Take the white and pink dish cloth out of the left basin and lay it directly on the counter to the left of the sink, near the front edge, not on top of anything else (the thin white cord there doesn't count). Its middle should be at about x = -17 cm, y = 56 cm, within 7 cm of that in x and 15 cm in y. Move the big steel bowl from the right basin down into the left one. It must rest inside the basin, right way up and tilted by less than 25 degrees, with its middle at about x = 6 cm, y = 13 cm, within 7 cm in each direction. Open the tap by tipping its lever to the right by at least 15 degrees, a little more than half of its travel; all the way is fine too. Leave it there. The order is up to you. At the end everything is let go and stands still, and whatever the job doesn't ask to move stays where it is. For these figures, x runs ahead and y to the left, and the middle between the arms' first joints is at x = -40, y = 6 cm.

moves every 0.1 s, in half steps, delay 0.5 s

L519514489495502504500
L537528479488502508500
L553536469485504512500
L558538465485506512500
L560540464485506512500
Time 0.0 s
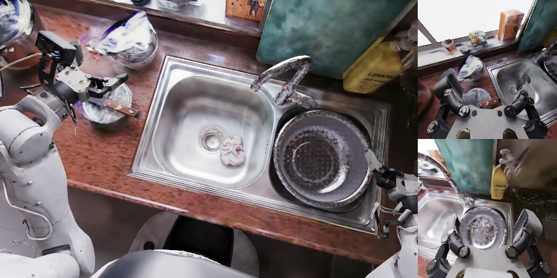C576 R602654286503528596600502497121e560678172 L439648336552527581584499446121e416675220

L538524476490504508500
L540522475490504508500
L547534471487502511500e485498493
L561540464484506510500e481498494
L539528474490506508500
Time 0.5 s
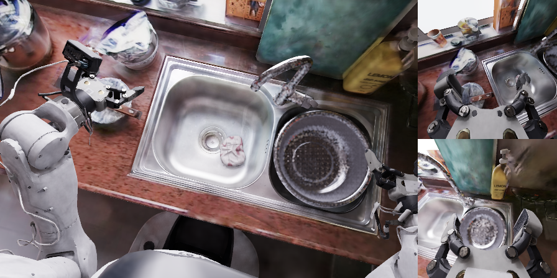C576 R602654286503528596600502497121e560678172 L450657330550542576583501444121e417675218

L540526475490504508500
L547534471485504512500
L561538464483506512500e489498517
L541520479490504508500e476496517
L541526477491506510500
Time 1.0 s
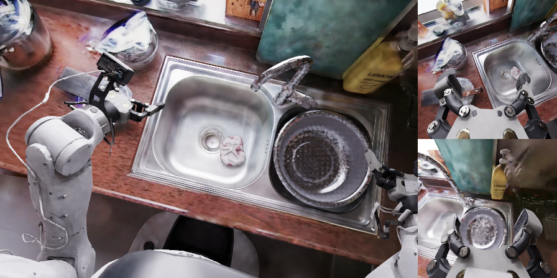C576 R602654286503528596600502497121e560678172 L460664324549553570582501442121e416675216

L548534473487504511500
L560540464485506512500
L543524477489504506500e490496525
L541526477489504506500e487496530
L545536476488504513500
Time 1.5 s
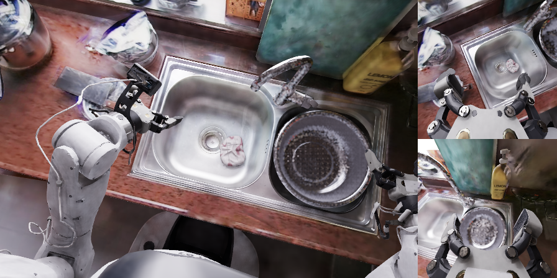C576 R602654286503528596600502497121e560678172 L470672317545564562580502440121e415675219

L556544468485506512500
L541528479489506506500
L536534483490504508495e477490544
L540544482489502510495
L547554477488506513500
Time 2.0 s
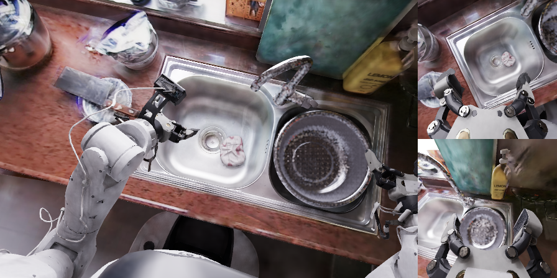C576 R602654286503528596600502497121e560678172 L481681310539576552579502438121e415674225

L533536484493506509500
L528538488493504509493
L534550488490502508493e512494530
L540562486489504510495
L526542491494502506500
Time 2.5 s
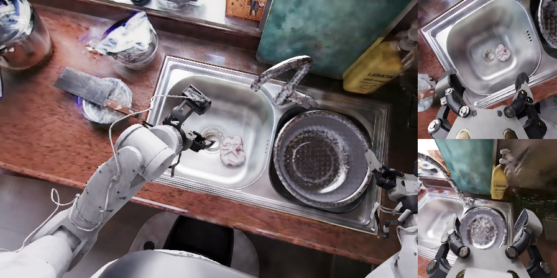C576 R602654286503528596600502497121e560678172 L492692304535584542577500436116e415673233

L527542493493502505494
L532554493493502505494e519496519
L537566491492502507500e522496522
L523544494496502506500
L522544497495502504500
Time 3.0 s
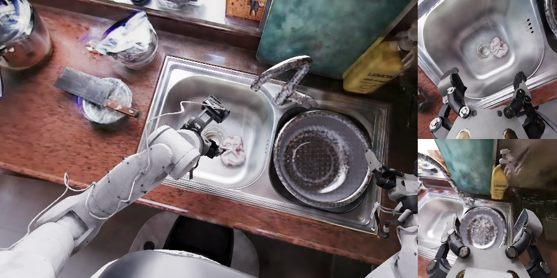C576 R602654286503528596600502497121e560678172 L500703301530589535575501434110e418671240

L527556499
L532570495495502504500
L521548495e517496511
L519546500e515496512
L522558507
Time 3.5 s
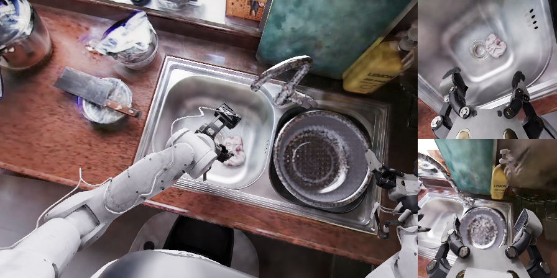C576 R602654286503528596600502497121e560678172 L506715300527591530574500433104e423671243

L525572500
L518548498
L517548500
L523558505
L522568501
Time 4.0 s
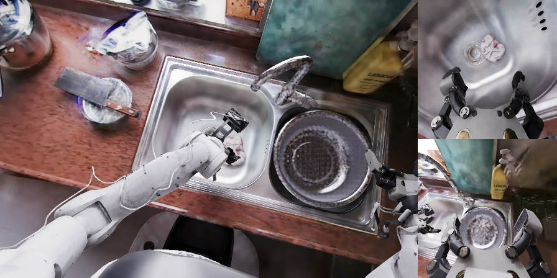C576 R602654286503528596600502497121e560678172 L512728300526592529574500433104e427671243

L515546499
L511538500
L512538504
L508538504
L505530502
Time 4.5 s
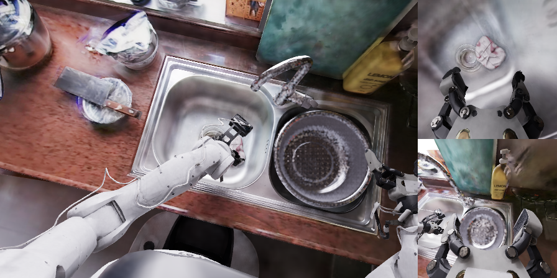C576 R602654286503528596600502497121e560678172 L518744301526592528574500433104e435671243

L505518502
L505516502
L506514504
L503514503
L503514503
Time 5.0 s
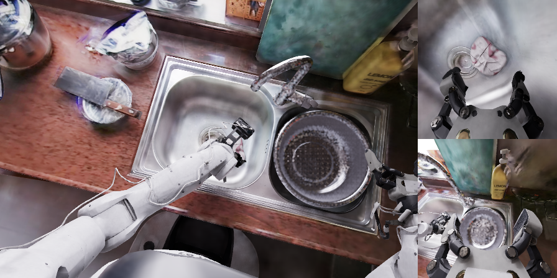C576 R602654286503528596600502497121e560678172 L520753301525593528574500432104e440670243

L503514503
L503514503
L503506501
hold
hold
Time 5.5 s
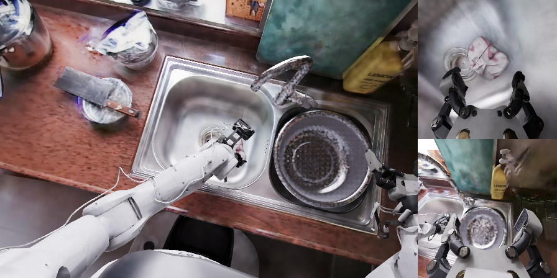C576 R602654286503528596600502497121e560678172 L520757302525593528574500432104e443669244

hold
L503504503
L502510506
L499512504
L499512504
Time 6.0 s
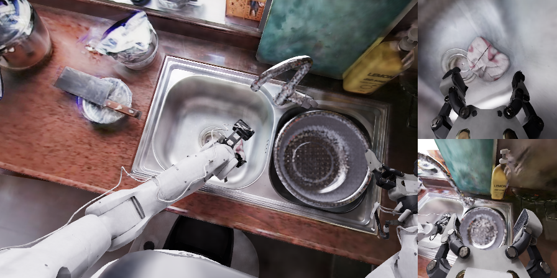C576 R602654286503528596600502497121e560678172 L521759302525593528574500432104e445669244

L502514506
L502512506
L501512504
L502512506
L501512504
L501512504
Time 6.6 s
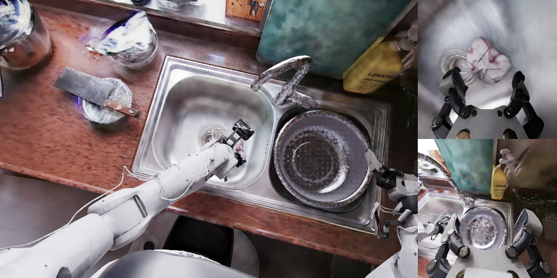C576 R602654286503528596600502497121e560678172 L521762303526593528574500432104e447668245

L503514503498498501500
L503512503
L501510504
L501512502
L501512502
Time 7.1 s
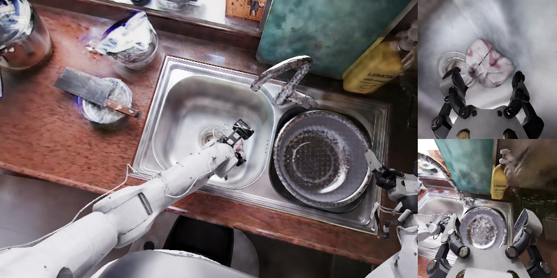C576 R602654286503528596600502497121e560678172 L521764304525593528574500432104e450666246

L501514502
L501514504
L501512502
L499506503
hold
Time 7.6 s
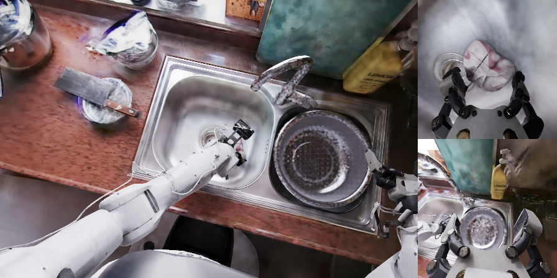C576 R602654286503528596600502497121e560678172 L522768304525593528574500433104e455664248

hold
hold
hold
L502500499500500500460
L502500499500500500460
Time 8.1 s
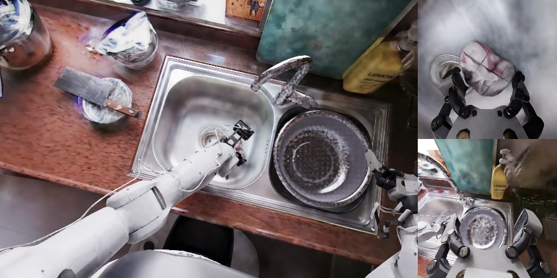C576 R602654286503528596600502497121e560678172 L522770305525593527574500433104e458661249

L500500500500500500460
L496504499500500500460
L497502499500500500460
L499502496500500500460
L499502498500500500460
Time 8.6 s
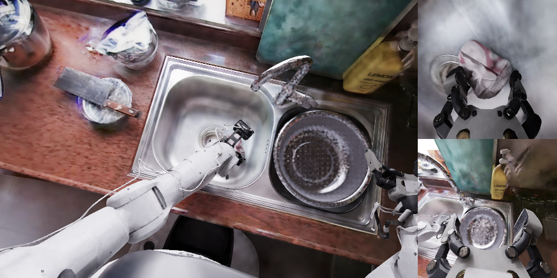C576 R602654286503528596600502497121e560678172 L523769305525593528574500433075e459661249

L499502498500500500460
L498502501501500502460
hold
hold
L497500499
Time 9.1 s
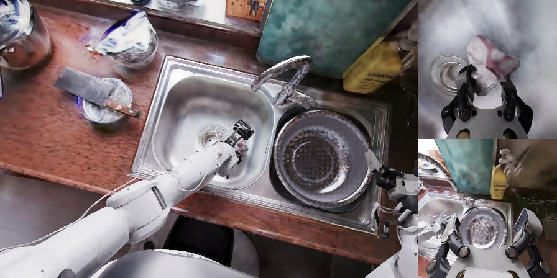C576 R602654286503528596600502497121e560678172 L522770305526593528574500433052e459661249

L497498499
L500500500
L500500500
L500498500
hold
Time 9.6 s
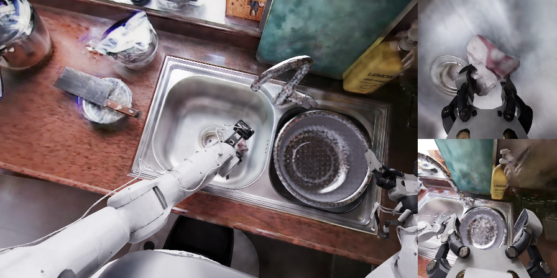C576 R602654286503528596600502497121e560678172 L522770305525593528574500433052e459661249

hold
hold
hold
hold
hold
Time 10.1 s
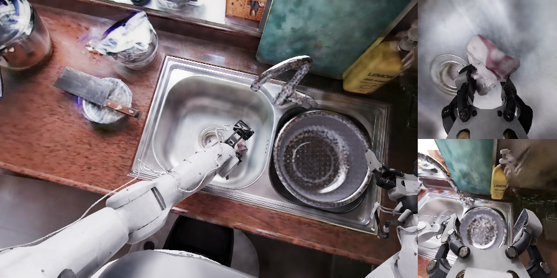C576 R602654286503528596600502497121e560678172 L522770305525593528574500433051e458661249

hold
hold
hold
hold
hold
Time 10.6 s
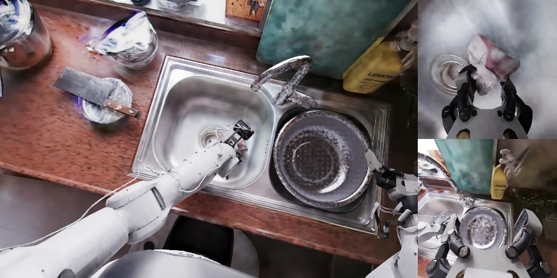C576 R602654286503528596600502497121e560678172 L522770305525593528574500433050e458661249

L495476498
L487452494
L489434493501500497460
L493428492501500497469
L492424494501500497472
L487426494501500497473
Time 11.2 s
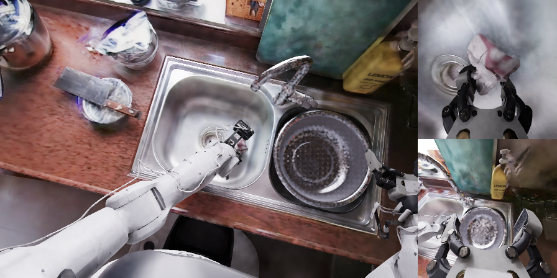C576 R602654286503528596600502497121e560678172 L521768304524593527574501433047e455663248

L483426495503500497474
L482426496501500497474
L489452498
L485454501501498497490
L473444497502494499490
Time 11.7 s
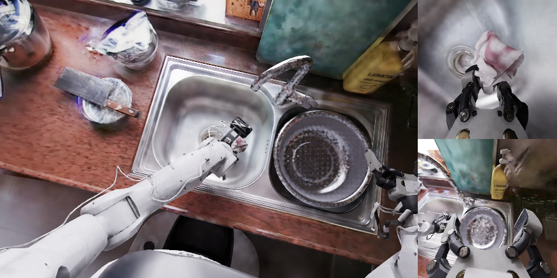C576 R602654286503528596600502497121e560678172 L517751302523593527575500434027e440670244

L470430500502494499490
L485454501
L482454502501496497490
L468446499501494497490
L463434502503494497490
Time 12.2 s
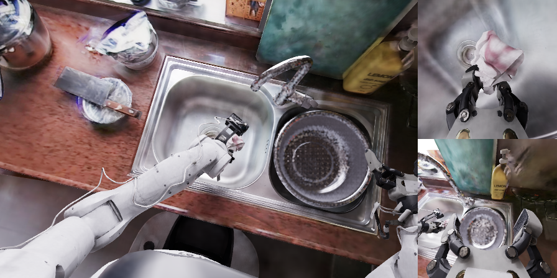C576 R602654286503528596600502497121e560678172 L511738301523593528576501435027e430671243

L477458502
R492506496495500498495 L475458502502496499490
R485514495492498494495 L463448498500492500490
R481516494488496491500 L458434502502492499490e455484524
R488512496492498494500 L475458502e465482527
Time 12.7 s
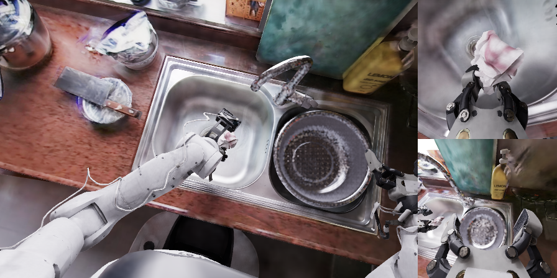C576 R602654286503528596600502497121e560678172 L504724300523593529578500438026e422671243

R482514491491498493491 L470460506504496499490
R475524488483496489491 L460454499502494499490
R468528486480496486494 L449446499502492499490
R478516493488498491500 L466464506
R476518491488496491491 L461468505504498501490
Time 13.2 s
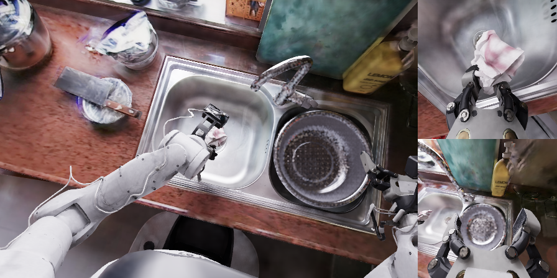C576 R599657285503534594600498498116e560678171 L496714299521593530581500442026e414668245

R475524488483496487491 L450468496500496500490e439460515
R468528486480494486494 L434460500502494499490e430454512
R478516493487496492500e528488482 L459472504
R478516493487498492492e533486480 L458480502502496499490
R473524488483496487492 L444486496500494500490
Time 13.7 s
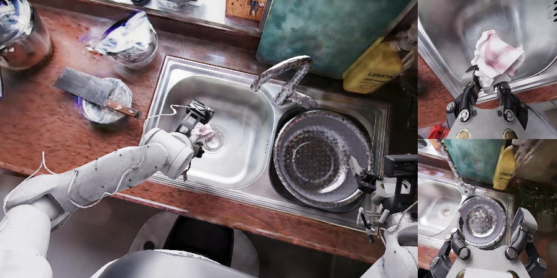C576 R594662282504545589599489501105e561677168 L486705298520593531584500446026e401661252

R466528487480494484494 L428482500502492499490e429448485
R478516493488496489500 L455488499e449454499
R478514493488496491492e538482489 L450492503503496501490
R475520490483496489492e552476490 L440496498502494499490
R469528485478494484495 L423496497503492501490
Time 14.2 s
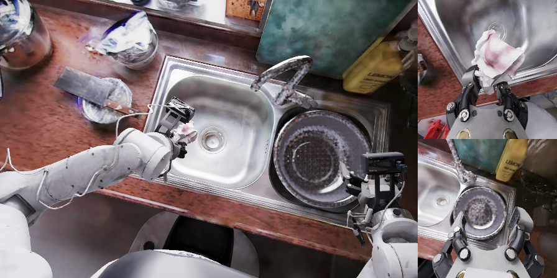C576 R588668279507557582598479506092e566675165 L472699297518593532586500450025e388653252

R478516493488496489500 L453498497
R477514495488496491492e539480503 L453498497500498500490
R475520490483496489492e554474509 L441498495499496498490e452438470
R470524487480492484494 L421498498501494502490e448420465
R479514495488496489500 L449500499
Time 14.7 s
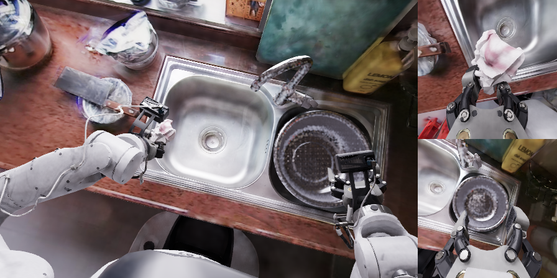C576 R582675276511568572595471512084e574672164 L457698296517593533589500455025e375642246

R479514495488496491491e540478518 L451500498501496502490
R476520491485496488492e598428527 L441498495502494499490
R473524488480494484495 L423498497503494501490
R488516491487494486500 L449502494
R491514493487494486491 L446504491499498503490e489504438
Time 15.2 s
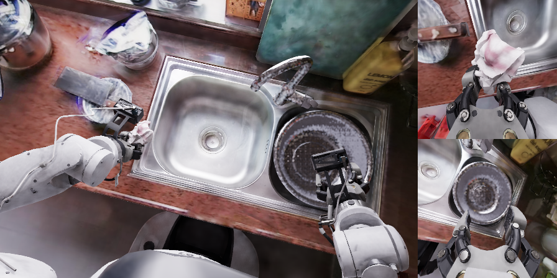C576 R577679274515575564592465519076e583667167 L445697295516593533590500457025e365629239

R478522491483496487491e571394581 L433502491498494501490
R482522490481494481494 L423502493499490498490
R494510494488496485500e536408574 L449500499500492500490
R493514492486498484492e524404587 L447500499500494500490
R485518493483496483492 L436498499502494499490
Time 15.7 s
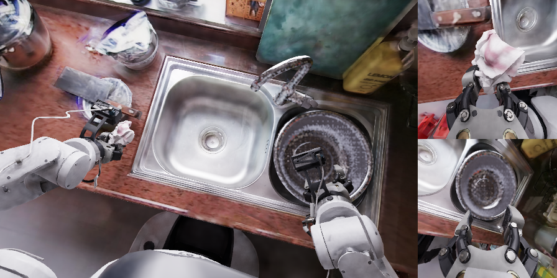C576 R571684271520581555588461526067e601651176 L432697294515593535592501460025e359615233

R477520495481494481494 L418500497500490500490
R490508501489496487500 L449500499500494500490
R490508501491496486491 L449502501503494501490
R478524491483496487491e465448587 L438504498502494499490
R471526491480492484494 L420506496500492500490
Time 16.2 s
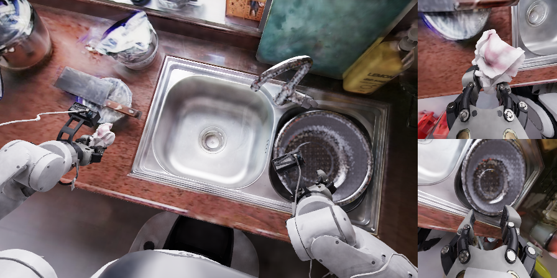C576 R564691267527587541583457535053e611628197 L416698292513593535593500464025e358620213

R485514501490496489500 L447502499
R487532505495498493491 L456518501e509510478
R485556505494500496491e462502549 L453536499e509512482
R480566503492498496494e456506551 L446542498500494500490
R491540505496498495500 L465528497
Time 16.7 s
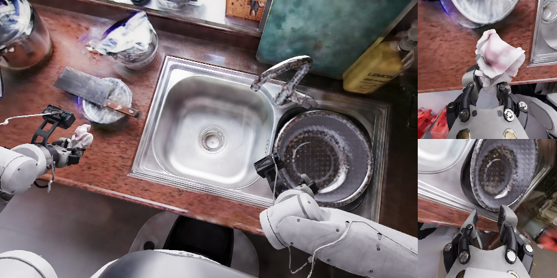C576 R559696265536589530576454545043e605614218 L401699291512593535595500468024e361622201

R498534507 L476526498
R502534506 L481530500
R504534505e486504513 L480530498
R501528504e486498515 L487522500
R505516507 L492514503
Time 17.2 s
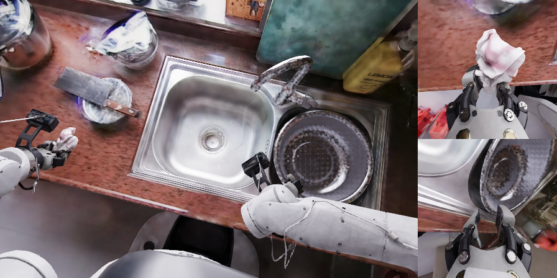C576 R555706266539588526574453548035e597613229 L391705290511593535595500470024e362623196

R506512504 L495512504
R505514502 L498510505
R505516502 L499512504
R506516504 L499510504
R505516502e496500506 L498510505
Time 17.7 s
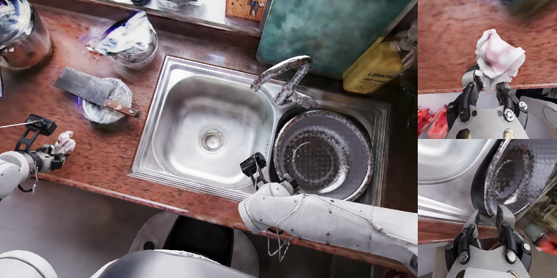C576 R556713268539588526574453548035e594615232 L387712289510593535596500471024e362623196

R505512502e494496506 L498508505
R505504502 L499504504
L499500504
L499498504
L499498504
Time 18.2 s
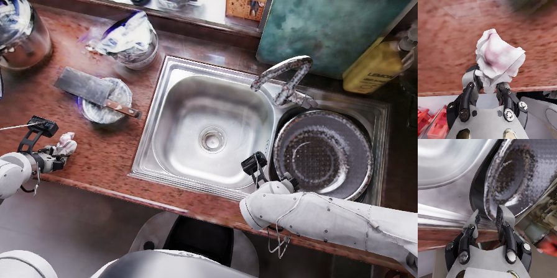C576 R557717268539588526574453548035e594617232 L386715289510593535596500471024e362624197

L499498504
hold
hold
hold
hold
R500506500 L500500500500500500540
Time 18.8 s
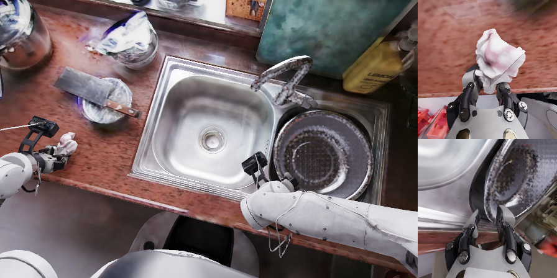C576 R557717268539588526574453548035e593616233 L386715290511593535596500471024e362624197

R501512502 L500500500500500500540
R500514500 L500500500500500500540
R500514500 L500500500500500500535
R501516502 L500500500500500500522
R501514502 L500500500500500500511
R503512501
R505514502
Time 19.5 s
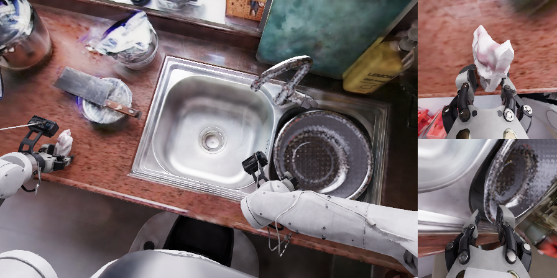C576 R557719269539588526574453548035e593617233 L386715290511593535596500471063e362624198

R505512502
R504512501 L499494498
R505514502 L499488498
R504514501 L501488496
R506514500 L502490493
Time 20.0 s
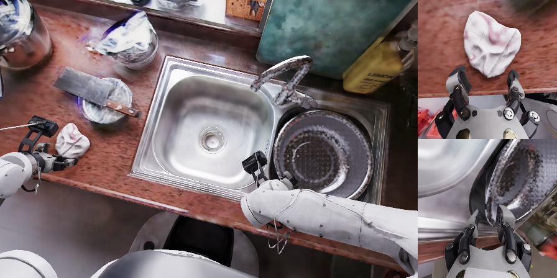C576 R558722270539588526574453548035e593619233 L386715290511593535596500471085e362624197

R507514502 L499490492
R507512502 L500490494
R506512500 L500490494
R506514500e505520490 L502488493
R506514500e507520489 L502490493
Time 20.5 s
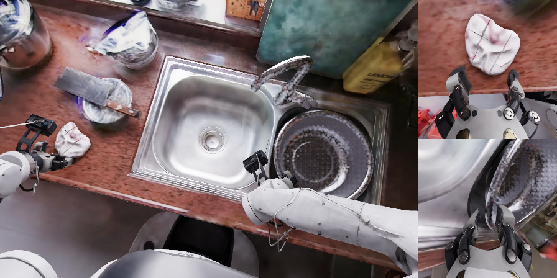C576 R559724271539588526574453548035e593621233 L386713290510593536596501471085e362624197

R506514500 L500488494
R507512502 L499488492
R505512502 L500490494
R502508499 L502490493
R501504497 L502488493
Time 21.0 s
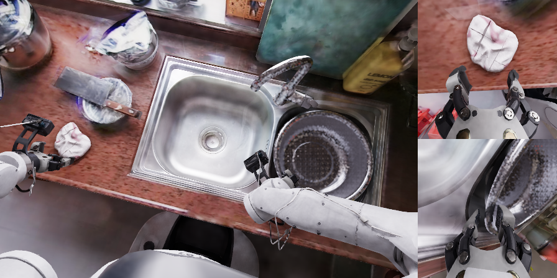C576 R560727271539588526574453549035e593623232 L386710290510593536596501471085e363623195

R499502496 L500488494
R499502496 L500488494
R499502496 L500488494
R499502496e504512492 L502490493
R499502496e506512492 L500490494
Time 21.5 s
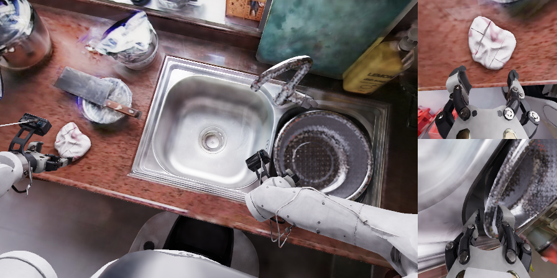C576 R562729272540588526574452548034e593625231 L385707289510593536596501471085e363622193

R499502496 L499488492
L500490494
L502490493
L502488493
L500488494
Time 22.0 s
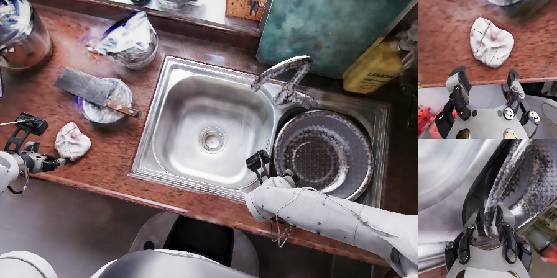C576 R562729272540588526574452548034e594626231 L385704288510593536596501471085e363622192

L501494496
L501500496
L501502496
L501502496
L501502496
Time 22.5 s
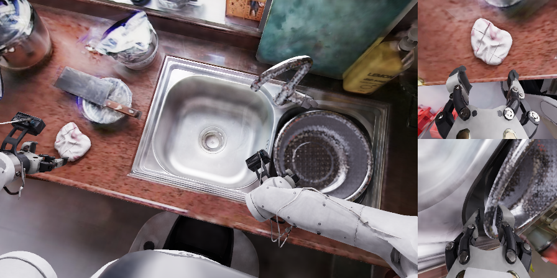C576 R562729272539588526574453548034e594626230 L385700288510593536596501471085e364621191

L501502496
L501502496
hold
hold
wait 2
R499500498500500500466
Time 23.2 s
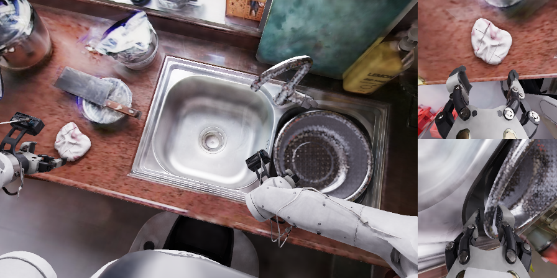C576 R562729272539588526574453548034e594626230 L385700287510593536596501471085e364621190

R499500498500500500466
R500500500500500500478
R500500500500500500486
R500500500500500500486
R500500500500500500486
hold
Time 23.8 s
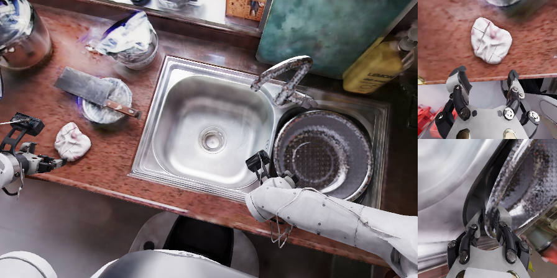C576 R561729272539588526574453548018e594626230 L385700287510593536596500471085e364621190

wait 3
R499476496
R499452490
R495422491
R492406490503500501490
R481396483499500504490
R475390477500500506490
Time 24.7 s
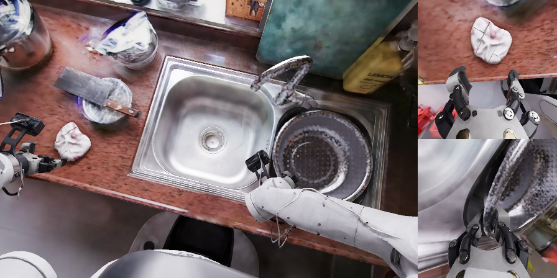C576 R561729270539589525574454549015e595624230 L385701287510593536596500471085e364621190

R464390475499500509490
R456394471497500510490
R433410485499498509490e479436520
R413424499499498509490e456442543
R413452518502496506490
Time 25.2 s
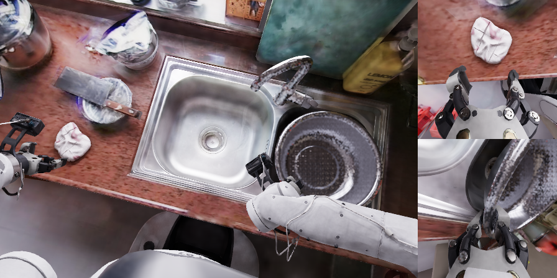C576 R558707264537590522575457550015e598613229 L385701287510593536596500471085e364621190

R422476525502498506490
R426488524
R453492516e452474534
R452494519501498502490e451470530
R446492527501500502490
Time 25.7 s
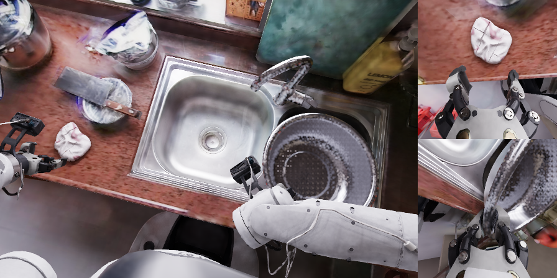C576 R541688259530593519578465552015e594601233 L385701287510593536596500471085e364621190

R428490531
R452494519e453482523
R453496523501500502490e452478519
R447494536501500502490
R432492543
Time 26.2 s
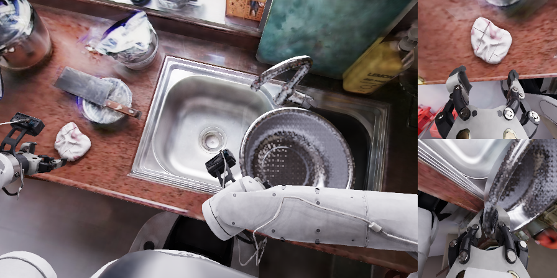C576 R526687263528595518578467553015e581598242 L385701287510593536596500471085e364621190

R455496524
R456498526499500503490e453482510
R447498537e441478512
R438494553503500501490
R461496535
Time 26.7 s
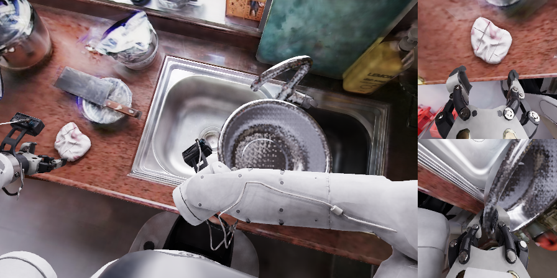C576 R512686270526595517579469554015e568597248 L385701287510593536596500471085e364621190

R460498531501500502490
R450500539e443488505
R439498549501500504490e429488504
R464496538
R466504537503502501490
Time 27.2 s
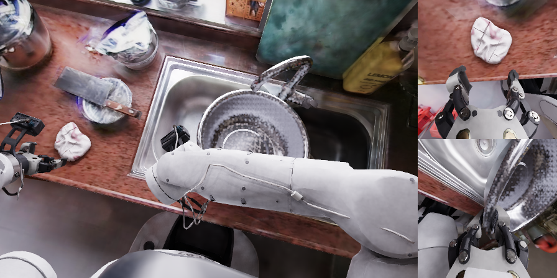C576 R501686276524596516579472555015e556595251 L385701287510593536596500471085e364621190

R455514541499500503490
R442518548
R466510529
R479522520501502502490
R483532519
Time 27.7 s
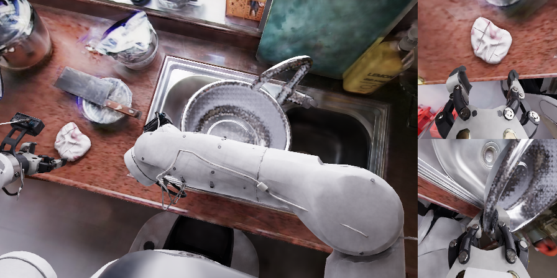C576 R490687285522596515579474555015e544596252 L385701287510593536596500471085e364621190

R481536519e470526498
R484528516
R490522514500500500490
R493514511
R494512508
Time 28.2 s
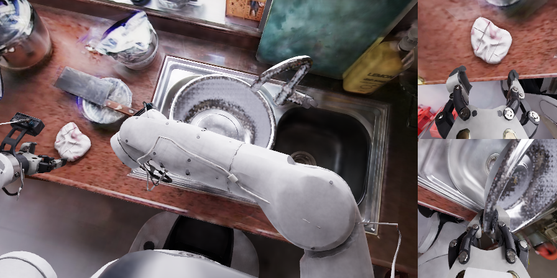C576 R481692291520597513579476556015e535601252 L385701287510593536596500471085e364621190

R496510508
R498512507
R498512507
R498512507501500502490
R498510507
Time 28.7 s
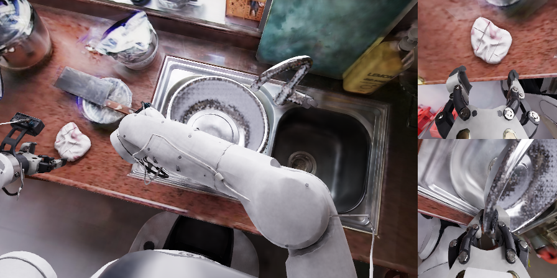C576 R478699294519597513579477556015e530607252 L385701287510593536596500471085e364621190

R500504506
R503500508
R500498506
R500498506
R500496506
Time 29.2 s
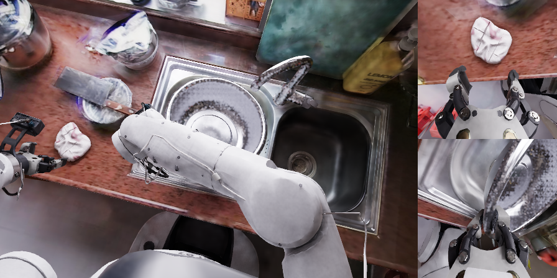C576 R477702294518598512579478557015e529609252 L385701287510593536596500471085e364621190

R500496506
R499496504
R501498504
hold
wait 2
R500522500
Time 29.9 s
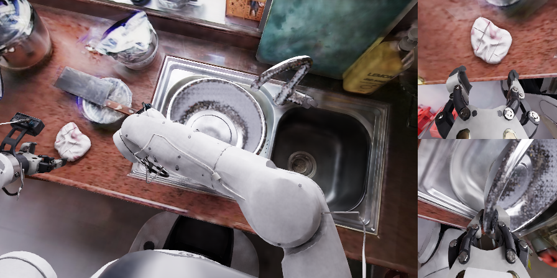C576 R478702294518598512580478556015e529610252 L385701287510593536596500471085e364621190

R502544499501500502490
R500566494499500504490
R502576493499500504490
R504570494e508564493
R502570493499500504490e509568490
R496576489499500509490
R499570490498500507490
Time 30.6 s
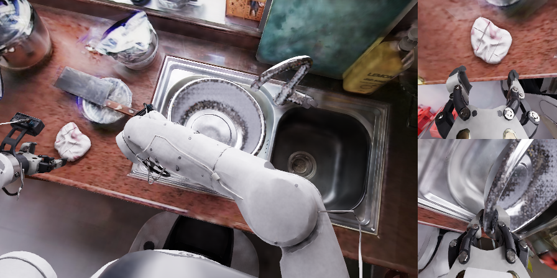C576 R478707295517597514580478556015e528613251 L385701287510593536596500471085e364621190

R502564493497500510490
R501562496499500515490
R502540495500500511490e526542489
R502528493498500513490e533540491
R490528489495502521490
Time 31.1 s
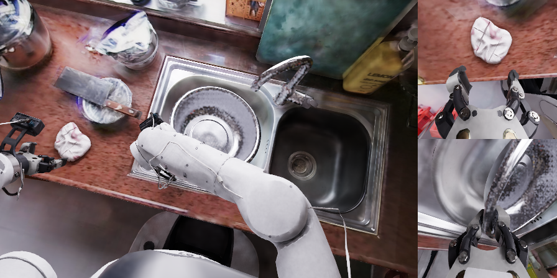C576 R478726295513598516580480556015e530628249 L385701287510593536596500471085e364621190

R494536489495500523490
R495532493497500522490
R499524490496500514490
R500522489496500512484
R499522490496500512483
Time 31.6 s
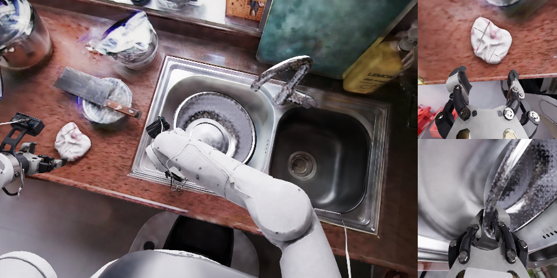C576 R478735296502599516582489557015e534636247 L385701287510593536596500471085e364621190

R501524491496502512482
R504522492497502510490e518528485
R506524492497502510490e518528485
R506524492496502512490
R508520493496502508490
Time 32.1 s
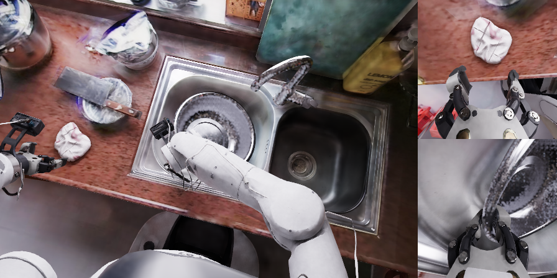C576 R476740296487598516582502558019e541641245 L385701287510593536596500471085e364621190

R508514493
R506510494
R506510494
R506508492
R504508492
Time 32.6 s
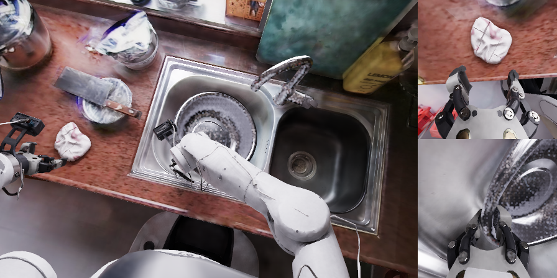C576 R475743295479597515581509558022e544645244 L385701287510593536596500471085e364621190

R504508492
R504508492
R504508492
R504508492496500501516
R504508492496500501516
R504506494498502501514
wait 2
R497500497
hold
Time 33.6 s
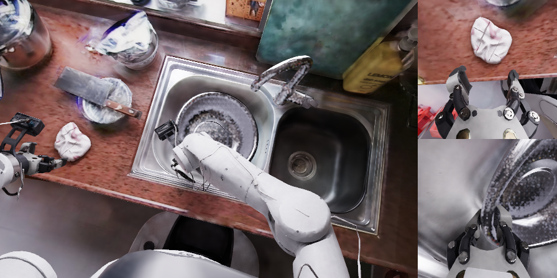C576 R476745295478597514581510557035e544645243 L385701287510593536596500471085e364621190

hold
hold
hold
hold
R499476503
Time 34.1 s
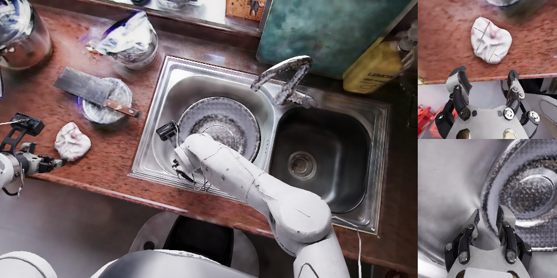C576 R477745295478597514582510557037e545645243 L385701287510593536596500471085e364621190

R499452504
R501418510
R504398511504500499500
R522390507511504500500
R538394499514508504500e588468497
R564412490518514504493e609484479
R575422484522520507493
R574442481521518505490
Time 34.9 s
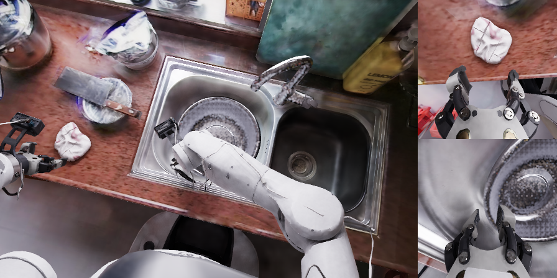C576 R477732295479597514582510556037e553641244 L385701287510593536596500471085e364621190

R567454485518516504493
R561460485518514504500
R564462490518514504494
R567464491518516504495e565510443
R568466493518516504500e559514439
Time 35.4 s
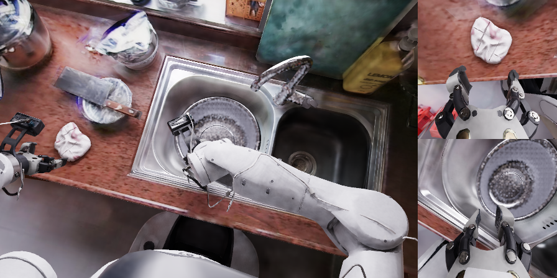C576 R492711293479592533589504545030e574635241 L385701287510593536596500471085e364621190

R565472492517516507495
R567472498517516507495
R568474502517518505500
R570478505517518505500
R568480508518516504500
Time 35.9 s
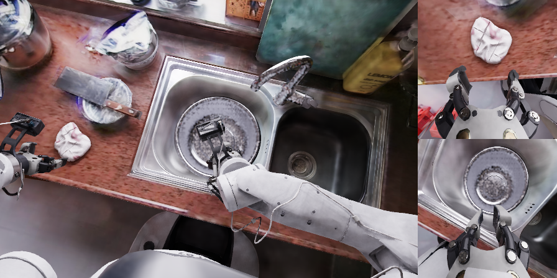C576 R509702291482585550594501533021e591634229 L385701287510593536596500471085e364621190

R568482508518516502500e527520431
R567482509517518505493e522522431
R568486508515518507493
R569486510517516505500
R570486512516518503500
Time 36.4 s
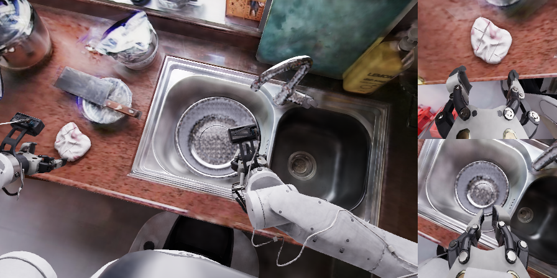C576 R524696292486575564598501520017e602635215 L385701287510593536596500471085e364621190

R568484512517518505500
R563486512517516505500e505514447
R562492525518518504500e496526459
R557496537521522505500
R545500533514518504500
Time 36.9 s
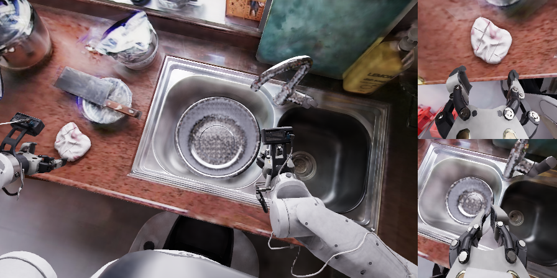C576 R543691295495562578600503504010e607638199 L385701287510593536596500471085e364621190

R526506533510512505500
R518504538512512504500
R515506537510510503500
R511506530507508502500
R509504525507508502500e480530503
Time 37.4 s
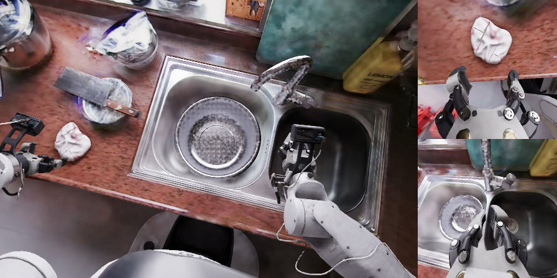C576 R557688302506549587599507490010e607642191 L385701287510593536596500471085e364621190

R505504520505506502500e479530501
R503508516503504501500
R503506516503504501500
R500504517504504501500
R501502516
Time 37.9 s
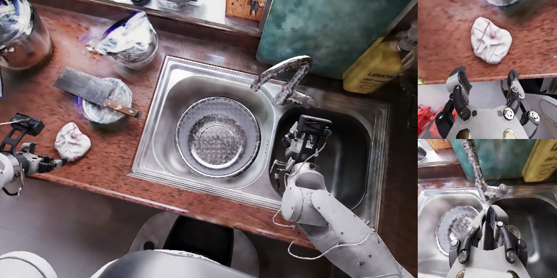C576 R561688311512541591598511483010e603647193 L385701287510593536596500471085e364621190

R500502513503502501500
R503500508e489514498
Re492512494
R500504500
hold
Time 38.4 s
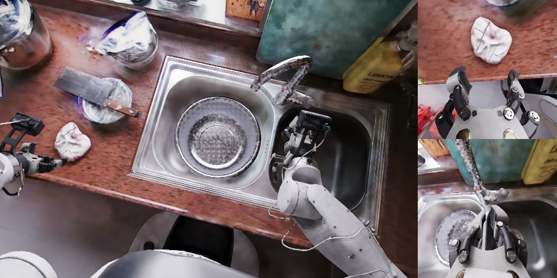C576 R561689314514539591597512480010e600652194 L385701287510593536596500471085e364621190

hold
hold
hold
R504506518
R510512535
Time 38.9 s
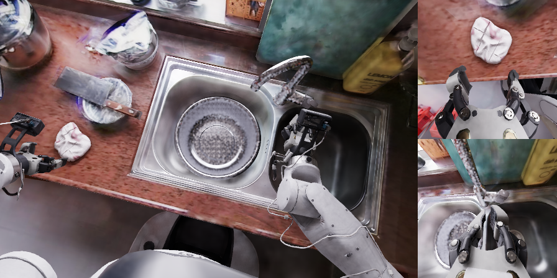C576 R561689315515538591597513479010e598654195 L385701287510593536596500471085e364621190

R515516548
R514518552
R518516547e476518523
R523514536e479516514
R528512514
R531510498
R521504493
R521504493
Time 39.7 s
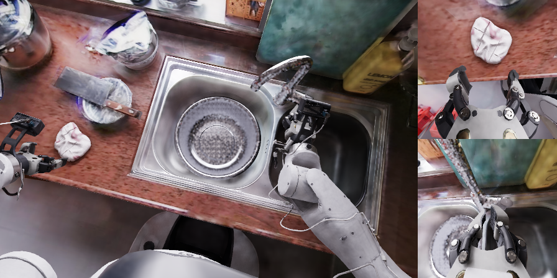C576 R563692324514537592597513480010e596655199 L385701287510593536596500471085e364621190

R518502492
R520502491
R513500494
R511500494
R513500494
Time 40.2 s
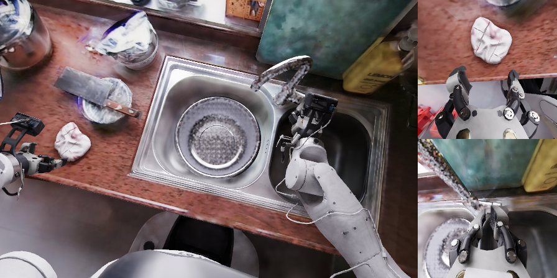C576 R569694327514538592597513480010e595656199 L385701287510593536596500471085e364621190

R516502492e500504487
R513502494e498506488
R507502495
hold
hold
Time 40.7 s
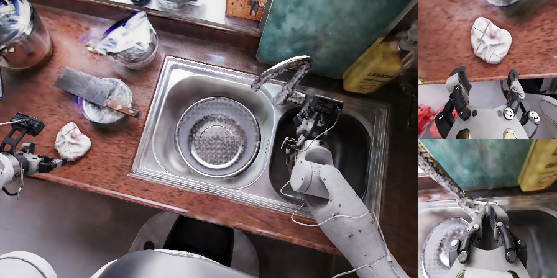C576 R573695326514538592597513479010e596656197 L385701287510593536596500471085e364621190

hold
hold
R494492483
R488486466
R487476450500500500517
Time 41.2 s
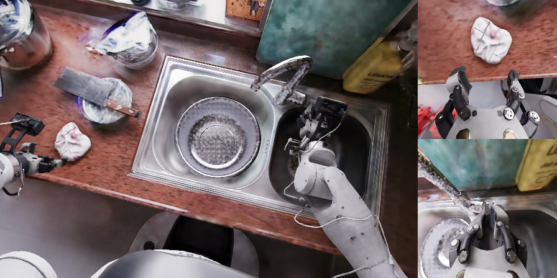C576 R574695325515538592597513479009e597656194 L385701287510593536596500471085e364621190

R486470441500500500517
R489474449500500500511
R489480455500500500526
R493482462501500502524e505496466
R493482468501500502516e502498470
R495488474
R497490478
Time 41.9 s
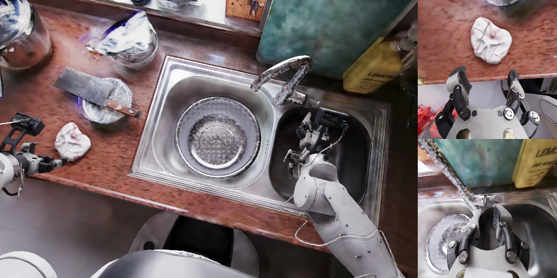C576 R572689314515537592597512479025e600653187 L385701287510593536596500471085e364621190

R499492485
R498494488500500500510
R498494488500500500510
R499494485498500501507e497504484
R500492487e494506483
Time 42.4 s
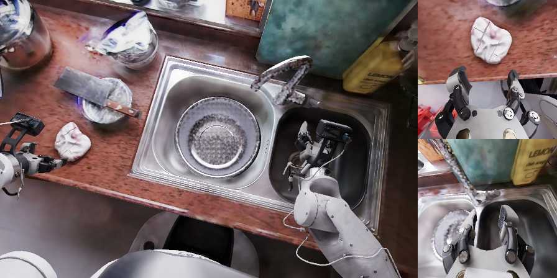C576 R570685306515537592597513479050e602652181 L385701287510593536596500471085e364621190

R496494489
R496498495
hold
hold
hold
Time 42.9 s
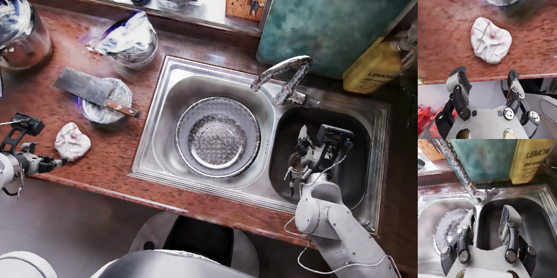C576 R570683303515538591597513479059e602651179 L385701287510593536596500471085e364621190

hold
hold
hold
hold
hold
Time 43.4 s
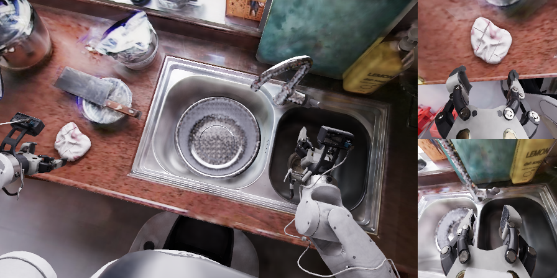C576 R569683303514538591597513479059e602651178 L385701287510593536596500471085e364621190

hold
hold
hold
hold
hold
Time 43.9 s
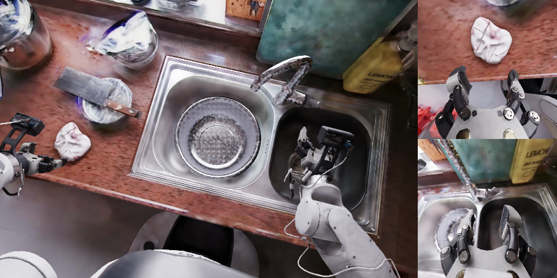C576 R570683303515538591597513479059e602651178 L385701287510593536596500471085e364621190

done
